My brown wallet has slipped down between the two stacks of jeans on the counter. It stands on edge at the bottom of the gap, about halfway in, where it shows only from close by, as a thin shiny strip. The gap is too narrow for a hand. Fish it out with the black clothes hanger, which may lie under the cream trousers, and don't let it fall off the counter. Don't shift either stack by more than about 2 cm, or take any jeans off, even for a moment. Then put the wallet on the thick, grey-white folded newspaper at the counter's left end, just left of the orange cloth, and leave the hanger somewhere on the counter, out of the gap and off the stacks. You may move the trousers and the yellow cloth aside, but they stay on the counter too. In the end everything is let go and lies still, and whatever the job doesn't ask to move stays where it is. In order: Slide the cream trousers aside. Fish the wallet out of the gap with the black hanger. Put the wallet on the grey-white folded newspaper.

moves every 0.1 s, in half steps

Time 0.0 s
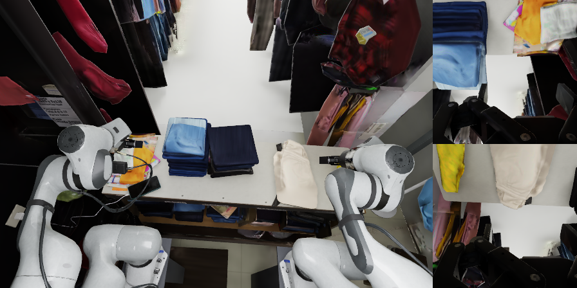C557 R618699357505589546400503505088e593654210 L415693374503586551400498509087e417655221

R488520509496488498500
R477540517494476494500
R460572534490458492500
R452588542485446489500
R448596547483444489500
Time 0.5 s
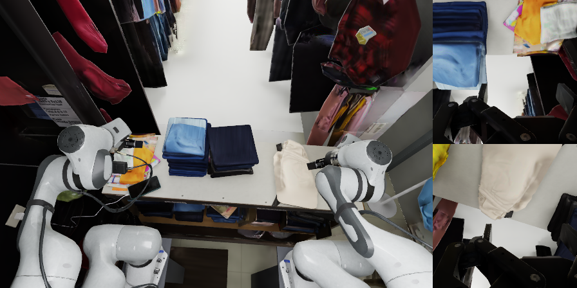C557 R609715363497593537405509470088e601645220 L415693374503586551400498509087e417655221

R450590548485444489500
R452590544485444489500
R452592544485444489500
R450592548485444489500
R450590548483444489500
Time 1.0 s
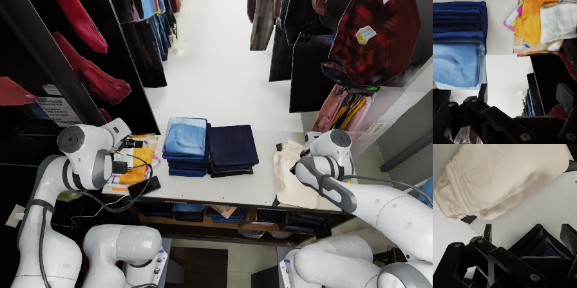C557 R596738373493597522431511428088e609630249 L415693374503586551400498509087e417655221

R450590546483444489500
R448590547485444489500
R448592547485444489500
R450592546483444489500
R460572540488456493500
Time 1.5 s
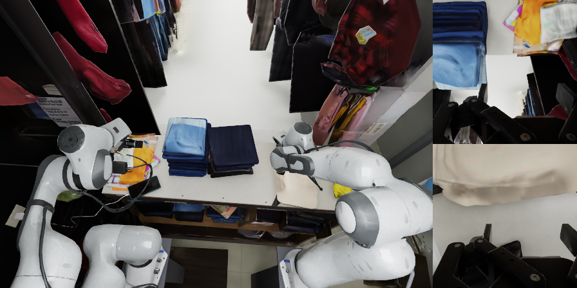C557 R583763384498600504479503402088e598628287 L415693374503586551400498509087e417655221

R471552529492468494500
R489518511496484498500
R496504504
hold
hold
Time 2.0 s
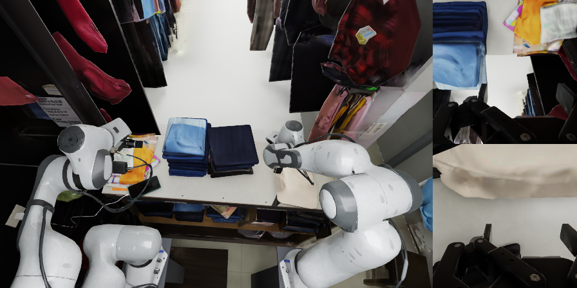C557 R579769387500600500493500400088e592631297 L415693374503586551400498509087e417655221

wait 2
R498520500
R498542502
R496580506
R494600508
R496592508
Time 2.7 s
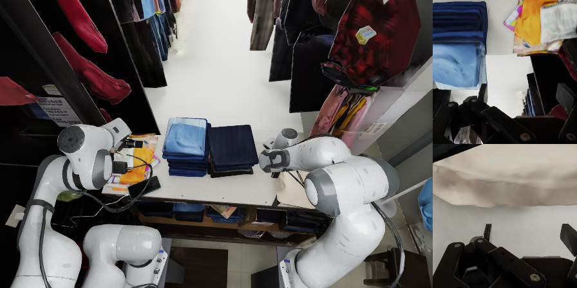C557 R579786387500600499493499400088e586636307 L415693374503586551400498509087e417655221

R496574508
R506544504
R516532501
R532514500
R542504500
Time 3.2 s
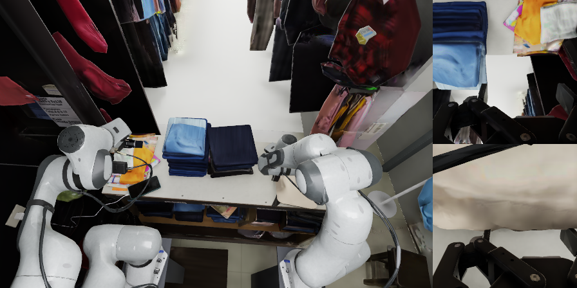C557 R583796388500600499493499400088e584641316 L415693374503586551400498509087e417655221

R546500498
R546500496
R534500496
R526500497
R510500500
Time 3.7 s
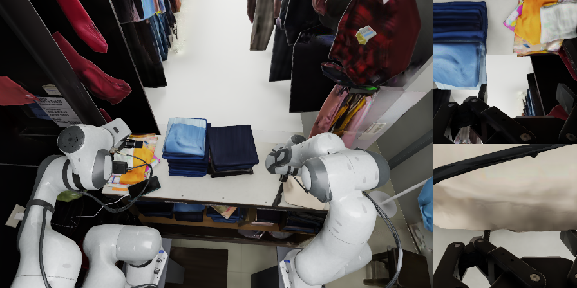C557 R593796387500600499493499400088e588641316 L415693374503586551400498509087e417655221

hold
hold
hold
hold
hold
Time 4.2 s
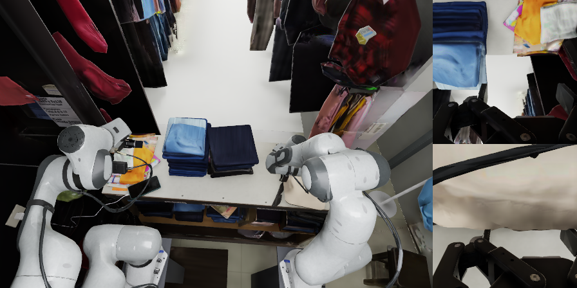C557 R593796387500600500493500400088e589641317 L415693374503586551400498509087e417655221

hold
hold
R512500501500504500500
R524500501
R542500504500508500500
R552500505500512500500
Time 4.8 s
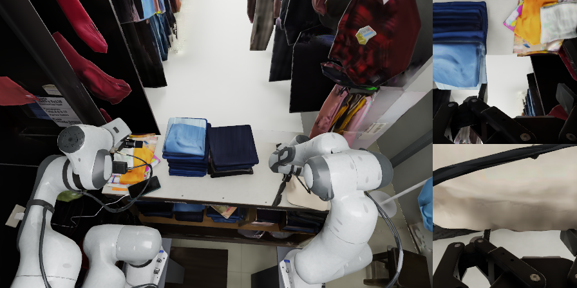C557 R597796388500600500489500401088e590641317 L415693374503586551400498509087e417655221

R558500507500512498500
R556500507500510498500
R554500507500510500500
R554500507500510500500
R544500506498508500500
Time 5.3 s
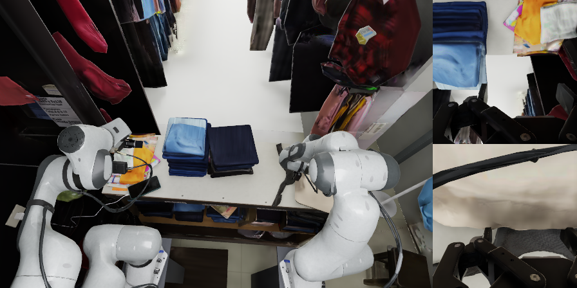C557 R613795389500600501477501403088e595641318 L415693374503586551400498509087e417655221

R530502505498506500500
R508480500500510500500
R496458494500514500500
R475436477498530500500
R468430466498544500500
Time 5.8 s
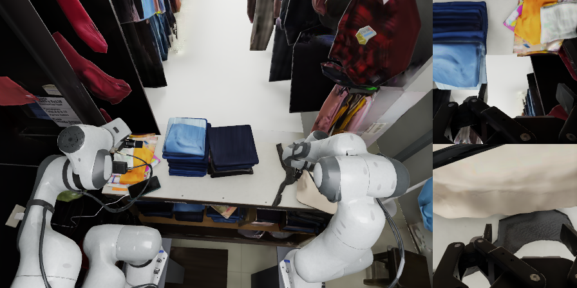C557 R612786388499600500459500409088e596637311 L415693374503586551400498509087e417655221

R464452450498558498500
R459472440500570498500
R457486434500574498500
R455484436500576498500
R455482434500576498500
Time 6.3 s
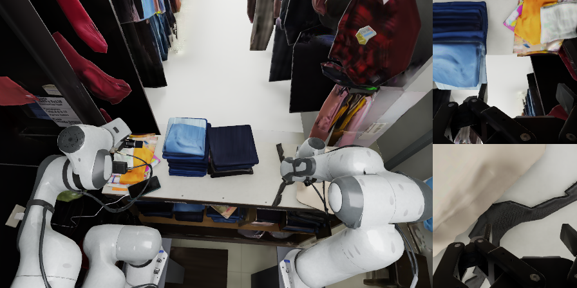C557 R601780373500600500411500454088e598630293 L415693374503586551400498509087e417655221

R455482434500578498500
R453484430500582500500
R450484428500584500500
R450484428498582498500
R450482428498584498500
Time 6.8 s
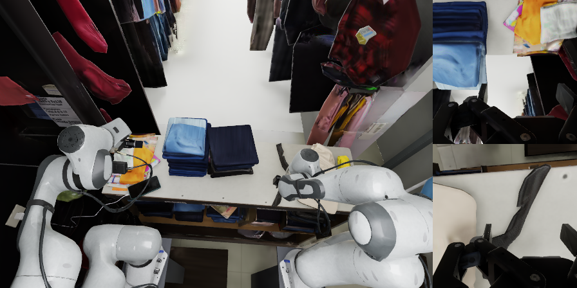C557 R590776356499600500403499524088e603627278 L415693374503586551400498509087e417655221

R459484444500566498500
R472488457500546498500
R491496480500522498500
R498500496
hold
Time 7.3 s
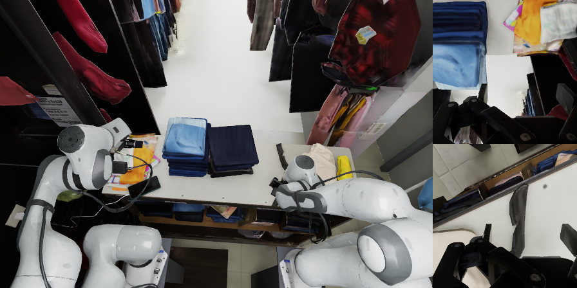C557 R585774349500600500414500550088e604627269 L415693374503586551400498509087e417655221

hold
hold
hold
R500520500500500500468
R500540500500500500468
R500570498500500500471
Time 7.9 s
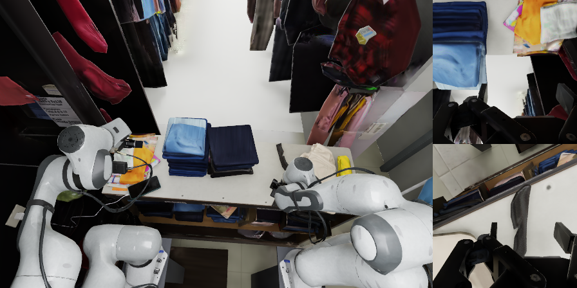C557 R585778349501600500414501550075e602626274 L415693374503586551400498509087e417655221

R498584500500500502481
R498574502500500502492
R498554504
R498528502
R498520500
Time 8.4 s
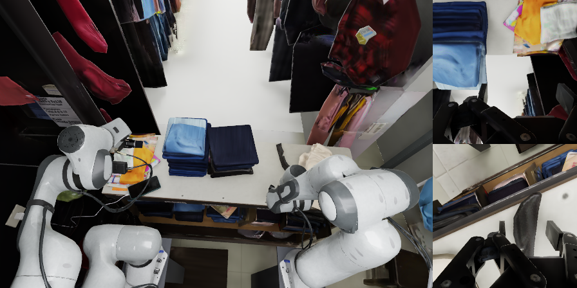C557 R585794348500600500413500550056e591631297 L415693374503586551400498509087e417655221

R500510500
hold
R500496502500500500460
R500496500500500500460
R500496500500500500460
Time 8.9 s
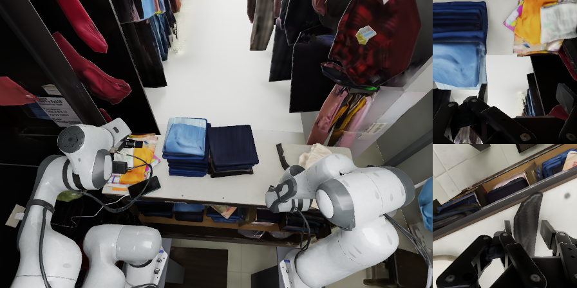C557 R585795349500600500413500550039e590631298 L415693374503586551400498509087e417655221

R498498498500500500460
R500500498500500500466
R500500500500500500466
R488500501500500500466
R474500501
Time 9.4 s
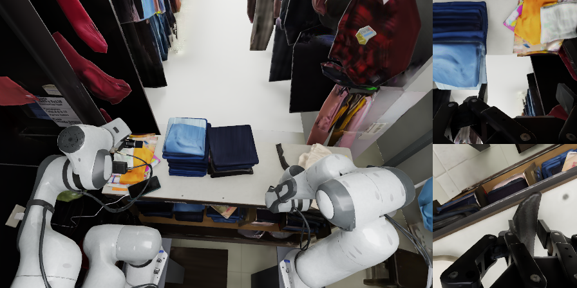C557 R584795349500600500414500550034e590631298 L415693374503586551400498509087e417655221

R452500502
R440500505
R436502507
R438502507
R440500507
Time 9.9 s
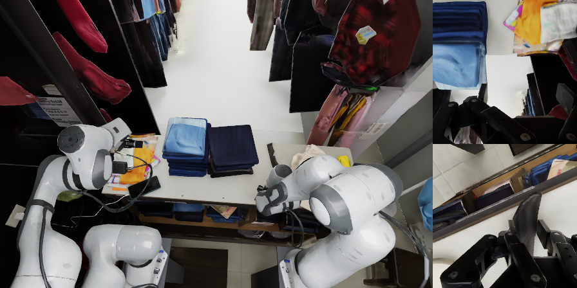C557 R569795349500600500413500550034e585632298 L415693374503586551400498509087e417655221

R440500507
R444492507
R450484506
R474446505
R496412502
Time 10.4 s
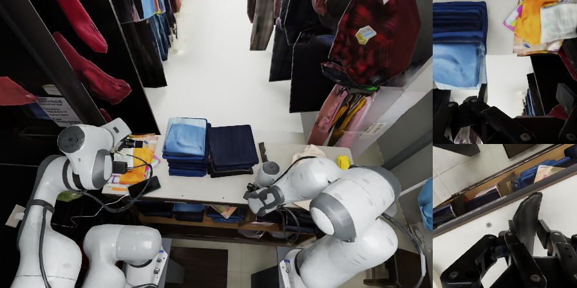C557 R557788351500600500413500550034e586631292 L415693374503586551400498509087e417655221

R508384506
R508380506
R507382512
R507378514
R507376514
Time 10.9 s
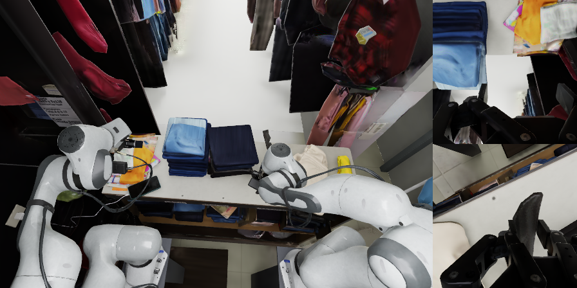C557 R559756353499600500414499550034e607627267 L415693374503586551400498509087e417655221

R507376514
R504404510
R502430508
R500472504
R500492502
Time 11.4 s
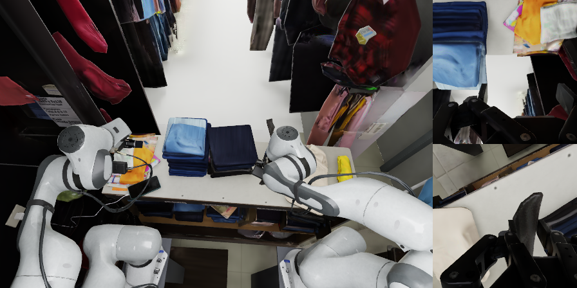C557 R560737355500600500414500550034e613629257 L415693374503586551400498509087e417655221

hold
hold
R498498504
hold
hold
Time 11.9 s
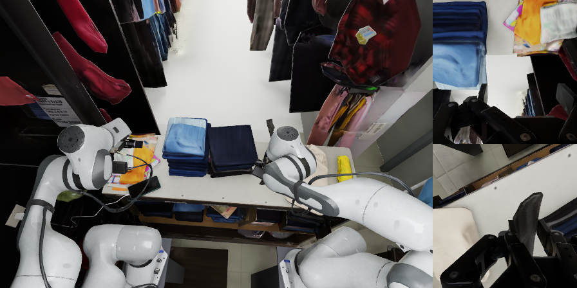C557 R560737355500600500413500550034e613629257 L415693374503586551400498509087e417655221

hold
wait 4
R490476506496506506490 L512524497496502500500
R479454513493510512490 L522548493492502500500
R465416524483516521490 L542586490488504503500
R455396528477522527490 L550602492486506503500
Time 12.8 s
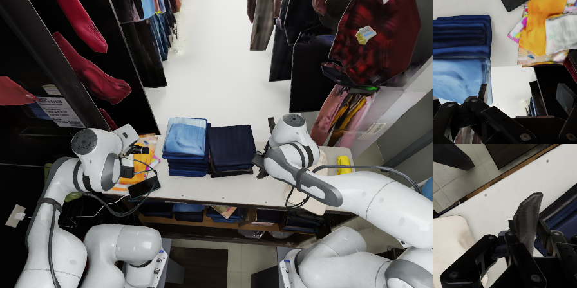C557 R554725359488599493419494559034e612629259 L420706371503589545401498511087e417654223

R452384532477522529490 L556616489484508501500
R451386530477522527490 L554610491482506501500
R451392530477522527490 L556610489482506501500
R452390532477522529490 L556610491484506503500
R454396532477522529490 L554612489484506501500
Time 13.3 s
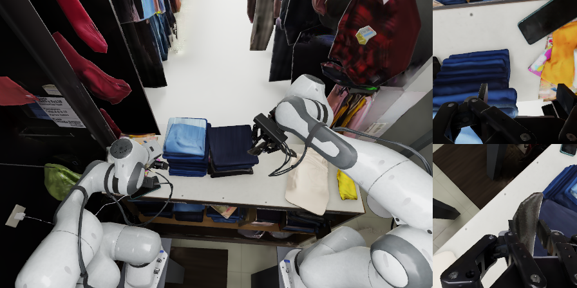C557 R541696368459589481437487577034e608627268 L434736368504596529402498518087e415643236

R451402530477522529490 L554612489484506503500
R450414534477524529490 L556610491484506501500
R448422537477524531490 L556610491484506501500
R450430534475524531490 L544588494486506501500
R450434534475524531490 L534564498490504502500
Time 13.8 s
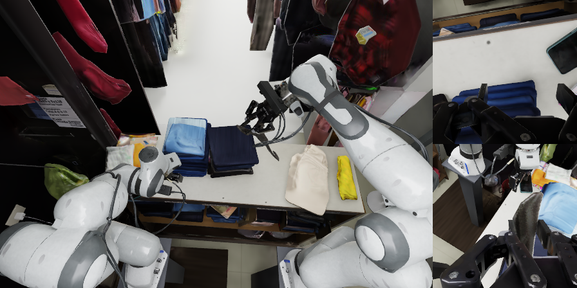C557 R527674378431568477460490591034e604627277 L446763364503599515403499524087e418629264

R446442537475526531490 L516524501
R446448537476526533490 L506506500
R446458539478526533490 L500496500
R446462541476526533490
R444466539476528533490
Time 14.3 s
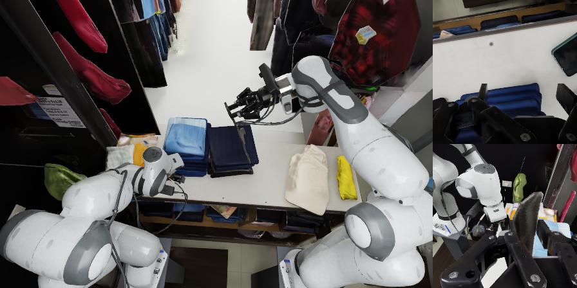C557 R513662388409539485485503599034e601627282 L447765364503599514403499524087e420628269

R444466539476528535490
R444470537476528533490
R444472539478526533490
R448496541481522527490
R452518542485518523490
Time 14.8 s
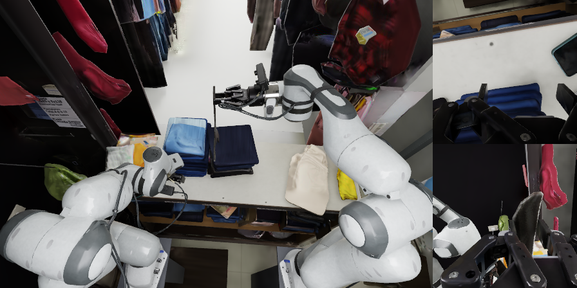C557 R499657399401510503505522598034e597627285 L448765364503599514403499524087e420628269

R466542534492508510490
R477548525
R495538512
R498506502
R502488496
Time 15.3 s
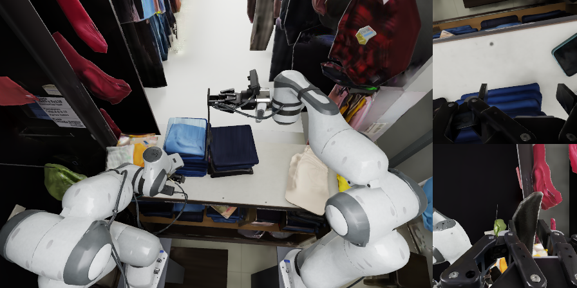C557 R495664404400507505506523597034e592629290 L448765364503599514403499524087e420628269

R502496496
R502504496
hold
hold
hold
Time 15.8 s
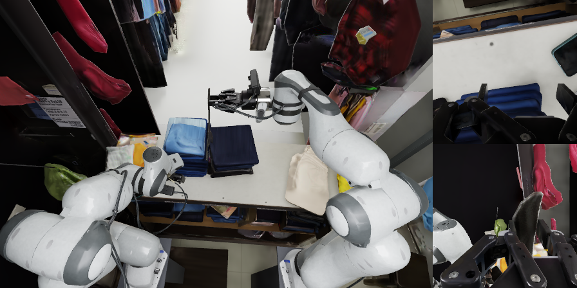C557 R495664404400507505506524597034e593629290 L448765364503599514403499524087e420628269

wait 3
R498502498
R496506496
R496510498
R496514500500502502490
R496510502
R496510506
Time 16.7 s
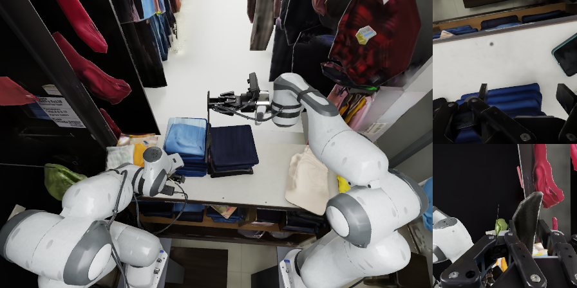C557 R494667403400507505506524597034e592629290 L448765364503599514403499524087e420628269

R498510510
R499512514
R500508510
R500504508
R500506510498500502490
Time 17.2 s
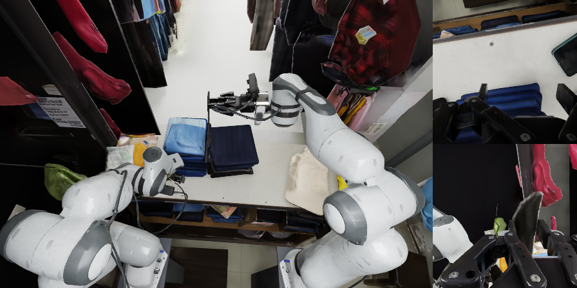C557 R494669404400507505507524597034e591629291 L448765364503599514403499524087e420628269

R501512512
R498508510
R498506508
R500506508
R501512512
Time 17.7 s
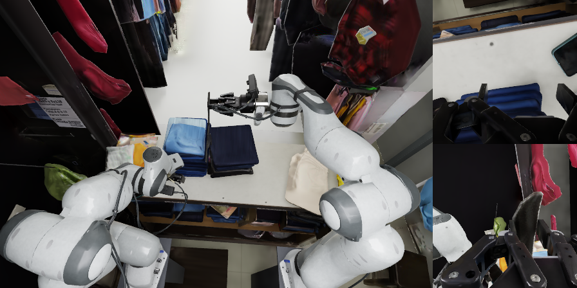C557 R494672406400507505506525597034e590630293 L448765364503599514403499524087e420628269

R500508510
R498506510
R498508510
R501512512498500500490
R500508508
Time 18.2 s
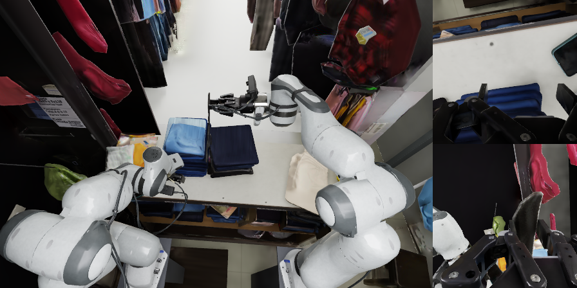C557 R495674408400507505506526596034e589630295 L448765364503599514403499524087e420628269

R500504508
R498506510
R499512512
R498508510
R500506510
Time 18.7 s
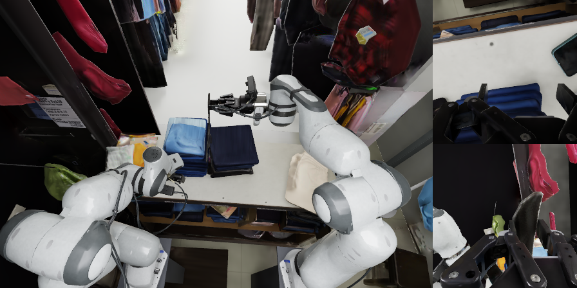C557 R495676409400507505506526596033e588631297 L448765364503599514403499524087e420628269

R502508510
R501512512498500502490
R498508508
R498504508
R500504508
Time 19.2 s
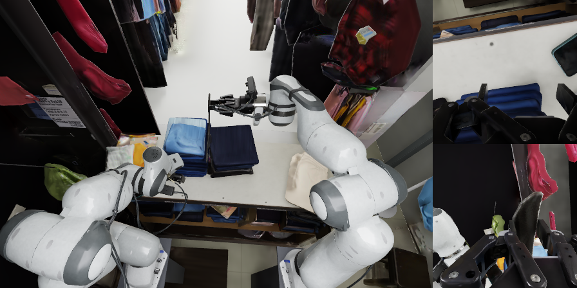C557 R495678411400507504506527596033e587632299 L448765364503599514403499524087e420628269

R500504508
R500502506
R500500504
hold
hold
hold
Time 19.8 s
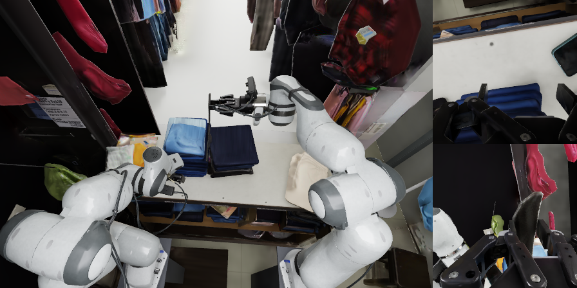C557 R495679411400506504506527596033e586633300 L448765364503599514403499524087e420628269

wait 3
R498512508
R499524516498500498490
R497542530496500498490
R496550538496500498490
R496556542496500498490
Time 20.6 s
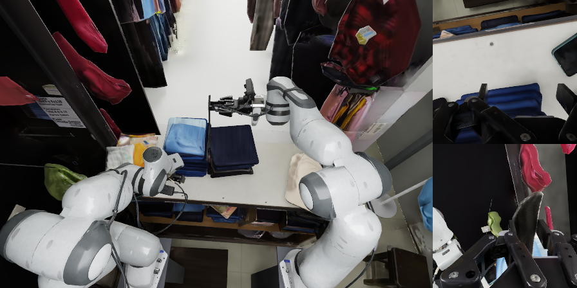C557 R494688418400508505507530595033e582636307 L448765364503599514403499524087e420628269

R496556540496500496490
R496554538494500496490
R496552540494500498490
R496542532
R497532524498500498490
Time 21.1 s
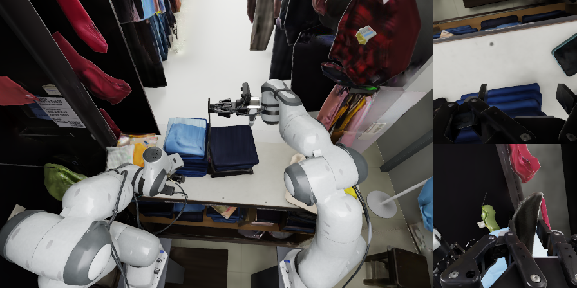C557 R494702427401510504508533594033e577644317 L448765364503599514403499524087e420628269

R498508500496500498490
R499496484494500498490
R498492462490500498490
R498490450484502499490
R497492446484502501490
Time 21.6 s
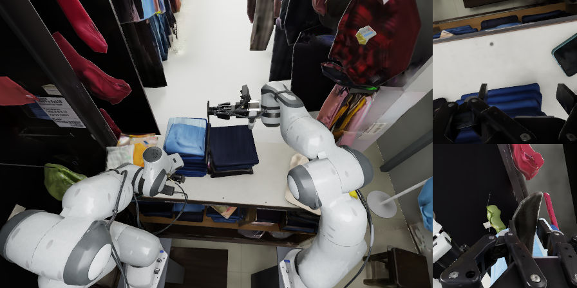C557 R493701421401510504508541591033e578641313 L448765364503599514403499524087e420628269

R499494448484500501490
R504498450484500503490
R503498448484500505490
R507498448484500507490
R508498450484500509490
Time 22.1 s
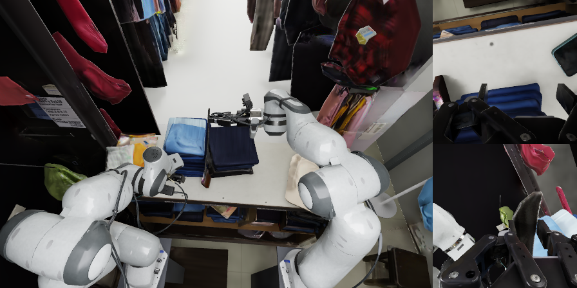C557 R494700409400506503506554584034e582636306 L448765364503599514403499524087e420628269

R506498460488500507490
R500500468490500502490
R499498486
R500500496
hold
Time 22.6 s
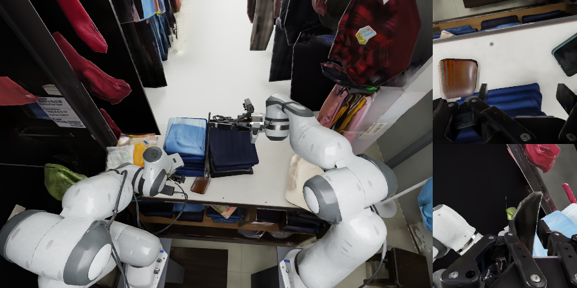C557 R494700404400504503504559581034e584634303 L448765364503599514403499524087e420628269

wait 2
R500474492502500498490
R497448486506500498490
R495406474508500496490
R492388468508500496490
R492378466510500496490
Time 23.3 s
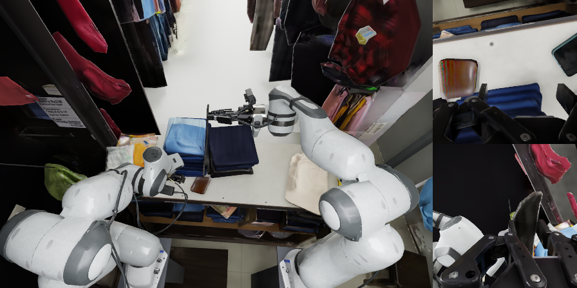C557 R493682399400505503505554584034e590630293 L448765364503599514403499524087e420628269

R492382468510502494490
R499404470511498489490
R504418468513494487490
R524460467517484481490
R536490464521478475490
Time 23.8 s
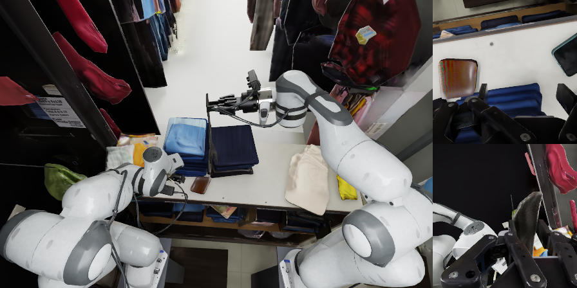C557 R495659390402518497504539592034e598627280 L448765364503599514403499524087e420628269

R550522462524472467490
R556532461526470465490
R560544459526468463490
R562546461528466463490
R560554461528466463490
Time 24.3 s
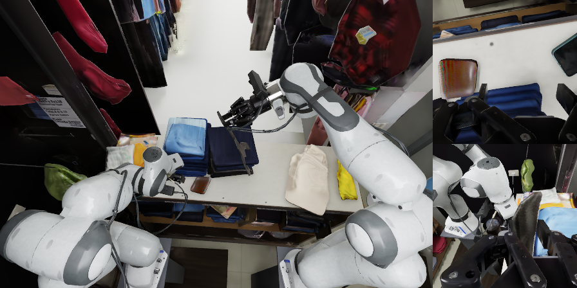C557 R510669379417552479486516598034e600627279 L448765364503599514403499524087e420628269

R558556461528468465490
R558566461526470465490
R560572461526470465490
R558582461526470465490
R558588463528470465490
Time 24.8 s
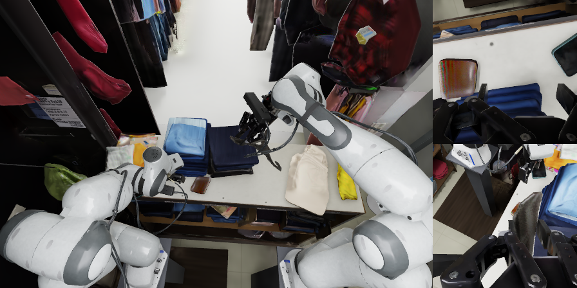C557 R526688370446581476460501592034e602626273 L448765364503599514403499524087e420628269

R556598463528470467490
R556602463526472467490
R556610465526472467490
R554612467528472467490
R554612465527472469490
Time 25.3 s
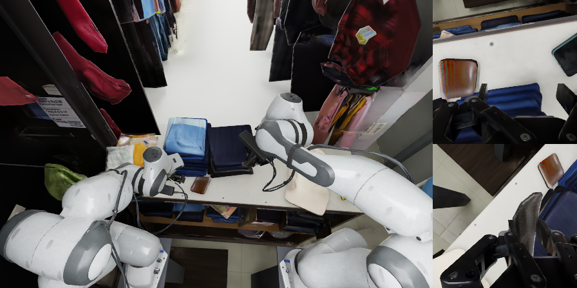C557 R540716360480597487436497576034e605627264 L448765364503599514403499524087e420628269

R554612467527472469490
R545612472525476473490
R535614476521478477490
R523618483515486483490 L522512501500504500500
R511620489511490487490 L544526504500506500500
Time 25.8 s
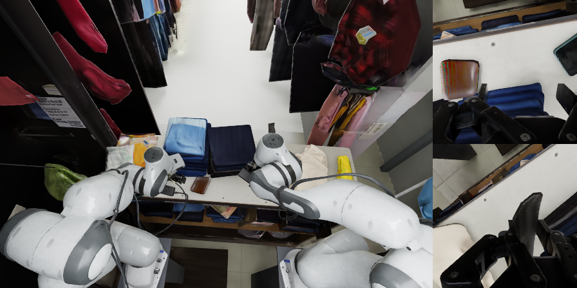C557 R550746354502600503422500562033e603628261 L450766364503599514403499526087e421628272

R494626496506494494490 L578548508498510500500
R486628501 L597560511496514500500
R482626505 L607564513496514500500
R482624503 L605562513496514500500
R484598501 L579548510498510500500
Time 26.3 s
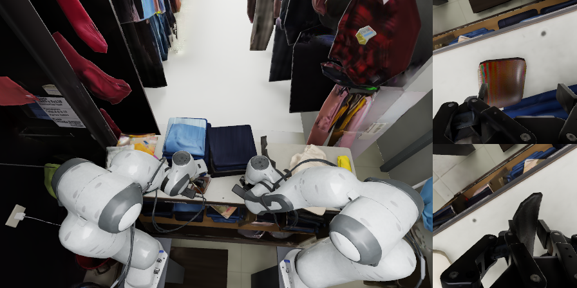C557 R546778352504600504421500561033e589628284 L475781366504599510408500538087e433628298

R490572502 L559536509498506500500
R496528504 L524516507
R498506502 L508506504
hold
hold
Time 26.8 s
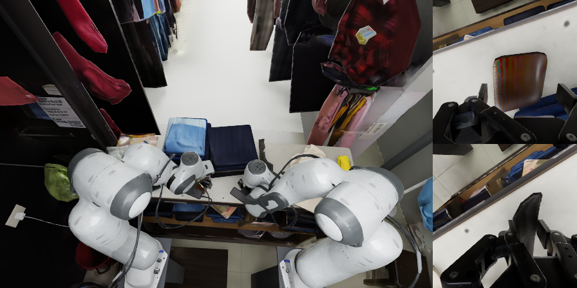C557 R545785353504600505421500561033e585630293 L480784366504599509408500540087e437630305

hold
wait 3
R498506500 L500508502
R498514500 L500514502
R494526500 L500528504
R492534502 L504534506
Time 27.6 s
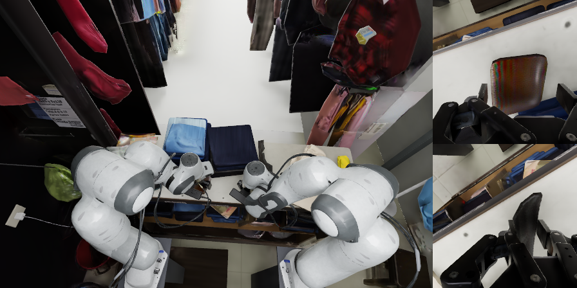C557 R545788353504600505421500561033e583632296 L479788367504599510408500540087e438632309

R490536504 L504534508
R492534504 L504530506
R494526502 L502528504
R494520502 L504528504
R496508502 L504524504
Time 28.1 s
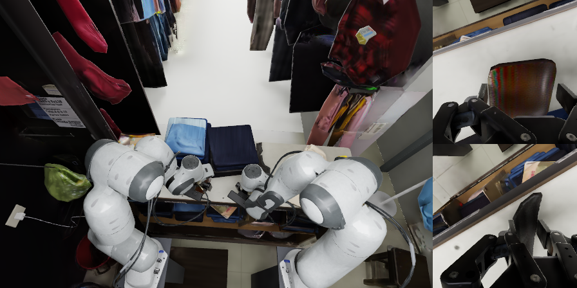C557 R543794353504600505421500561033e580635303 L480795368504599510408500540087e442636316

R498504502 L504518506
R500500500500500500519 L500510504
R500500500500500500519 L500508504
R500500500500500500519 L502502502500502500460
R500500500500500500512 L502500500500502500460
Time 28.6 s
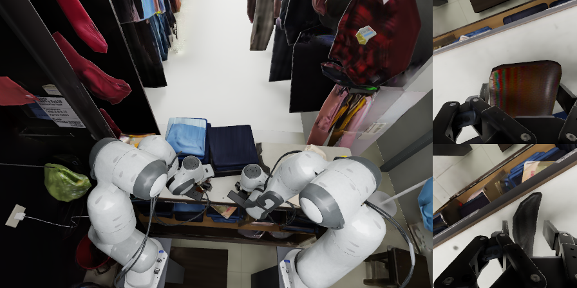C557 R543795353504600505421500561051e580635302 L480796368504599510409500541083e443637318

L502500502500500500460
L500500502500500500460
R500472500 L500500502500500500460
R500442500 L502500502500500500460
R502390498500500500536 L498466494
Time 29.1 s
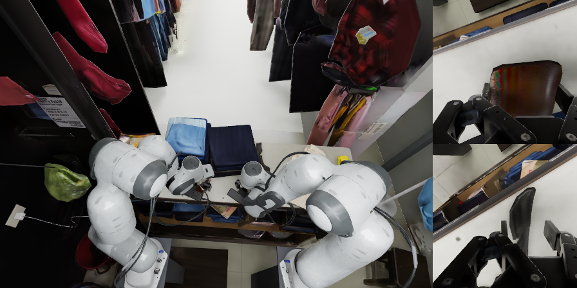C557 R543786354504600505421500561053e583632296 L480796368504599510409500541081e442636316

R504364496500500500536 L495432488
R504382494498500500533 L487406483
R504418494498500500524 L487410479
R500474498498500500514 L497454484
R500494500498500500505 L500488494
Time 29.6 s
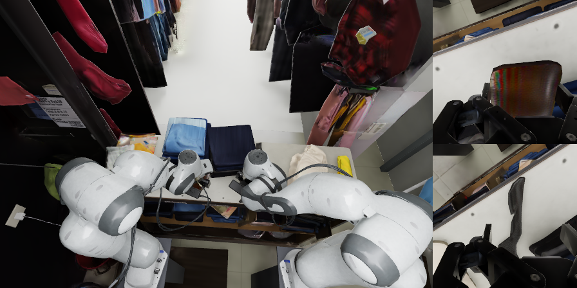C557 R543764353504600505421500561088e593627274 L479778365504599510409500541081e434628297

L500510500
L500504502
hold
hold
hold
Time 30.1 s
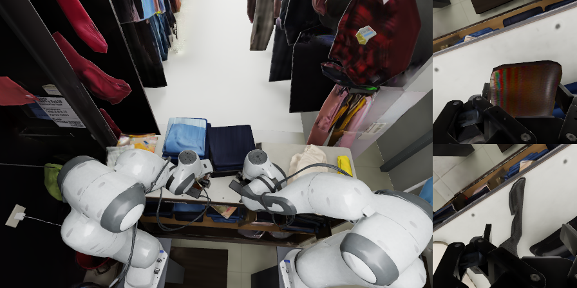C557 R543765353504600505421500561088e593627274 L479779365504599510409500541081e434628298

hold
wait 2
L474496501500498500490
L446494503500494498490
L402486503498492496490
L380484502498490496490
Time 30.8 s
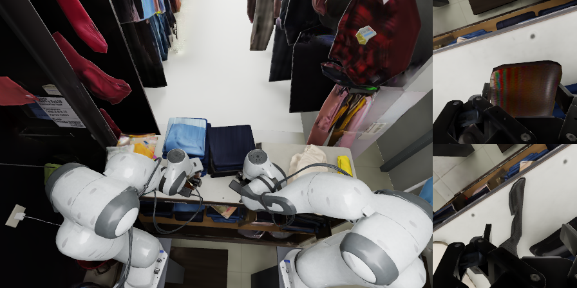C557 R543765353504600505421500561088e593627274 L465777366505599509407501536081e430627292

L368482504498490496490
L372482506498490496490
L374484508498488494490
L374484510498488494490
L379488520498490496490
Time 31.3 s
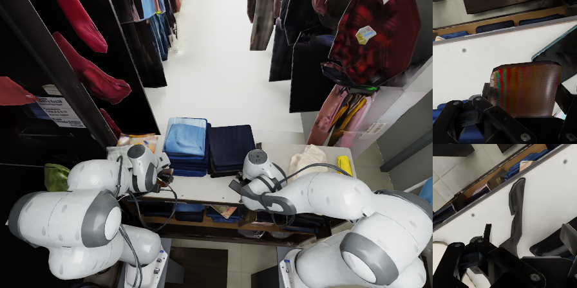C557 R543765353504600505421500561088e593627274 L431773368508599508403506525081e421626283

L381490530498490496490
L384494546496488496490
L384498552496486496490
L391500565496486494490
L395502571496486494490
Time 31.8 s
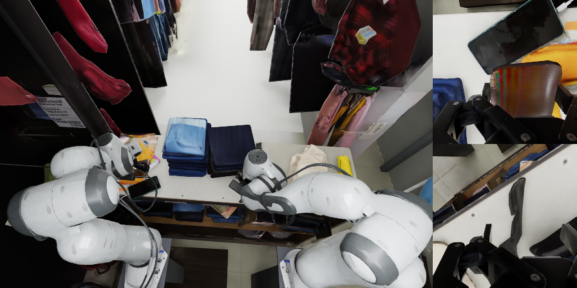C557 R543765353504600505421500561088e593627274 L400771380511599507401510512081e417628294

L398504579496486494490
L400504583498486494490
L400504583498486492490
L396504581496486492490
L408514575496486494490
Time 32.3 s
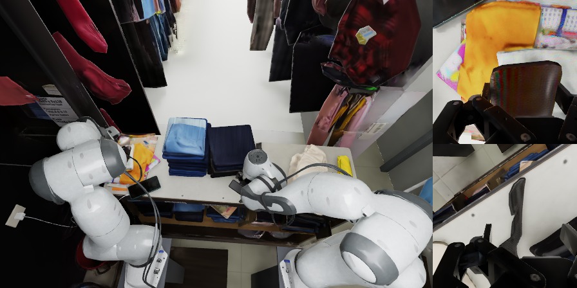C557 R543765353504600505421500561088e593627274 L373772400515599506401515498081e414635318

L419522570498488494490
L454548542500494496490
L481566521
L502564506
L500546506
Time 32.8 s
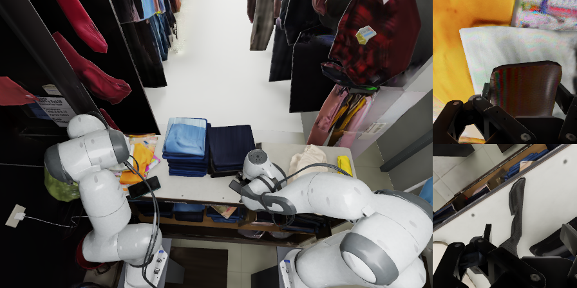C557 R543765353504600505421500561088e593627274 L365785407516599505402516494081e410644333

L498524506
L498518504
L500512504
L500506504
hold
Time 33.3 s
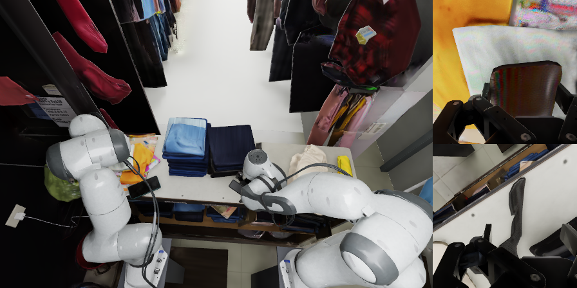C557 R543765353504600505421500561088e593627274 L364787408516599506402517494081e410646335

hold
hold
hold
hold
hold
L500500500500498500514
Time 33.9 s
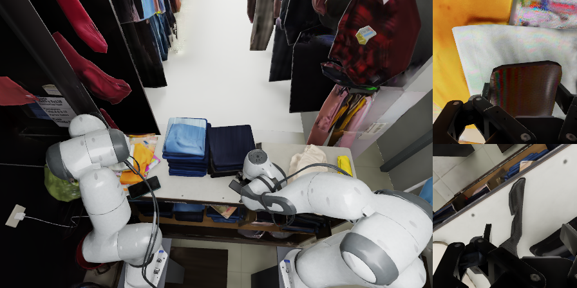C557 R543765353504600505421500561088e593627274 L364788408517598506402517493081e409646335

L500500500500498500507
L500500500500500500507
hold
hold
hold
L498484498
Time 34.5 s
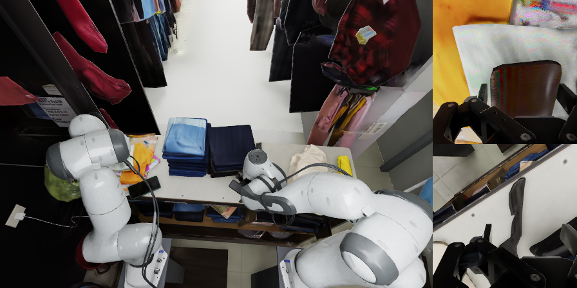C557 R543765353504600505421500561088e593627274 L364787408517598506402517493088e410645334

L496470498
L495436488
L499414480
L516390461
L529380447
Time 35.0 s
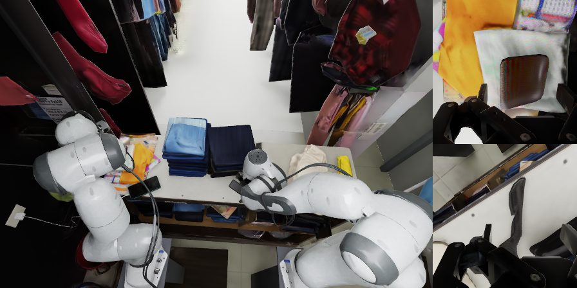C557 R543765353504600505421500561088e593627274 L365767404517598507402517493088e411637322

L530402448
L520430461
L509476482
L506496494
L502504496
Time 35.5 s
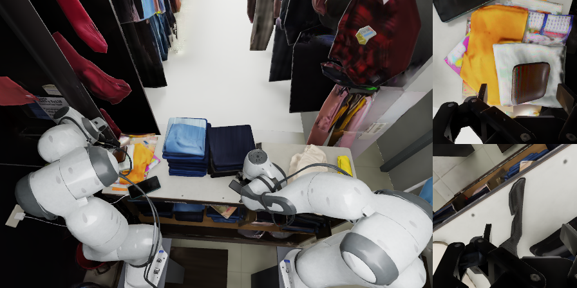C557 R543765353504600505421500561088e593627274 L369755398517598506402517493088e413630307

L500500498
hold
hold
hold
hold
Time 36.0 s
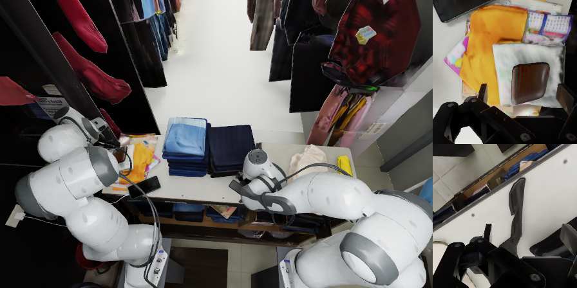C557 R543765353504600505421500561088e593627274 L369755398517598506402517493088e413630306

hold
hold
hold
hold
hold
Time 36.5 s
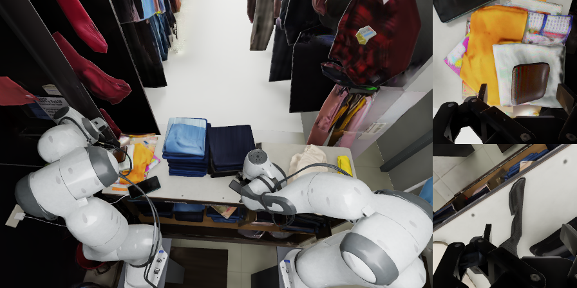C557 R543765353504600505421500561088e593627274 L369755398517598506402517493088e413630306

hold
hold
hold
hold
hold
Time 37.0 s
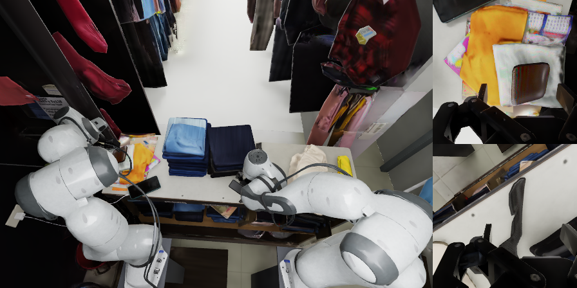C557 R543765353504600505421500561088e593627274 L369755398517598506402517493088e413630306

done
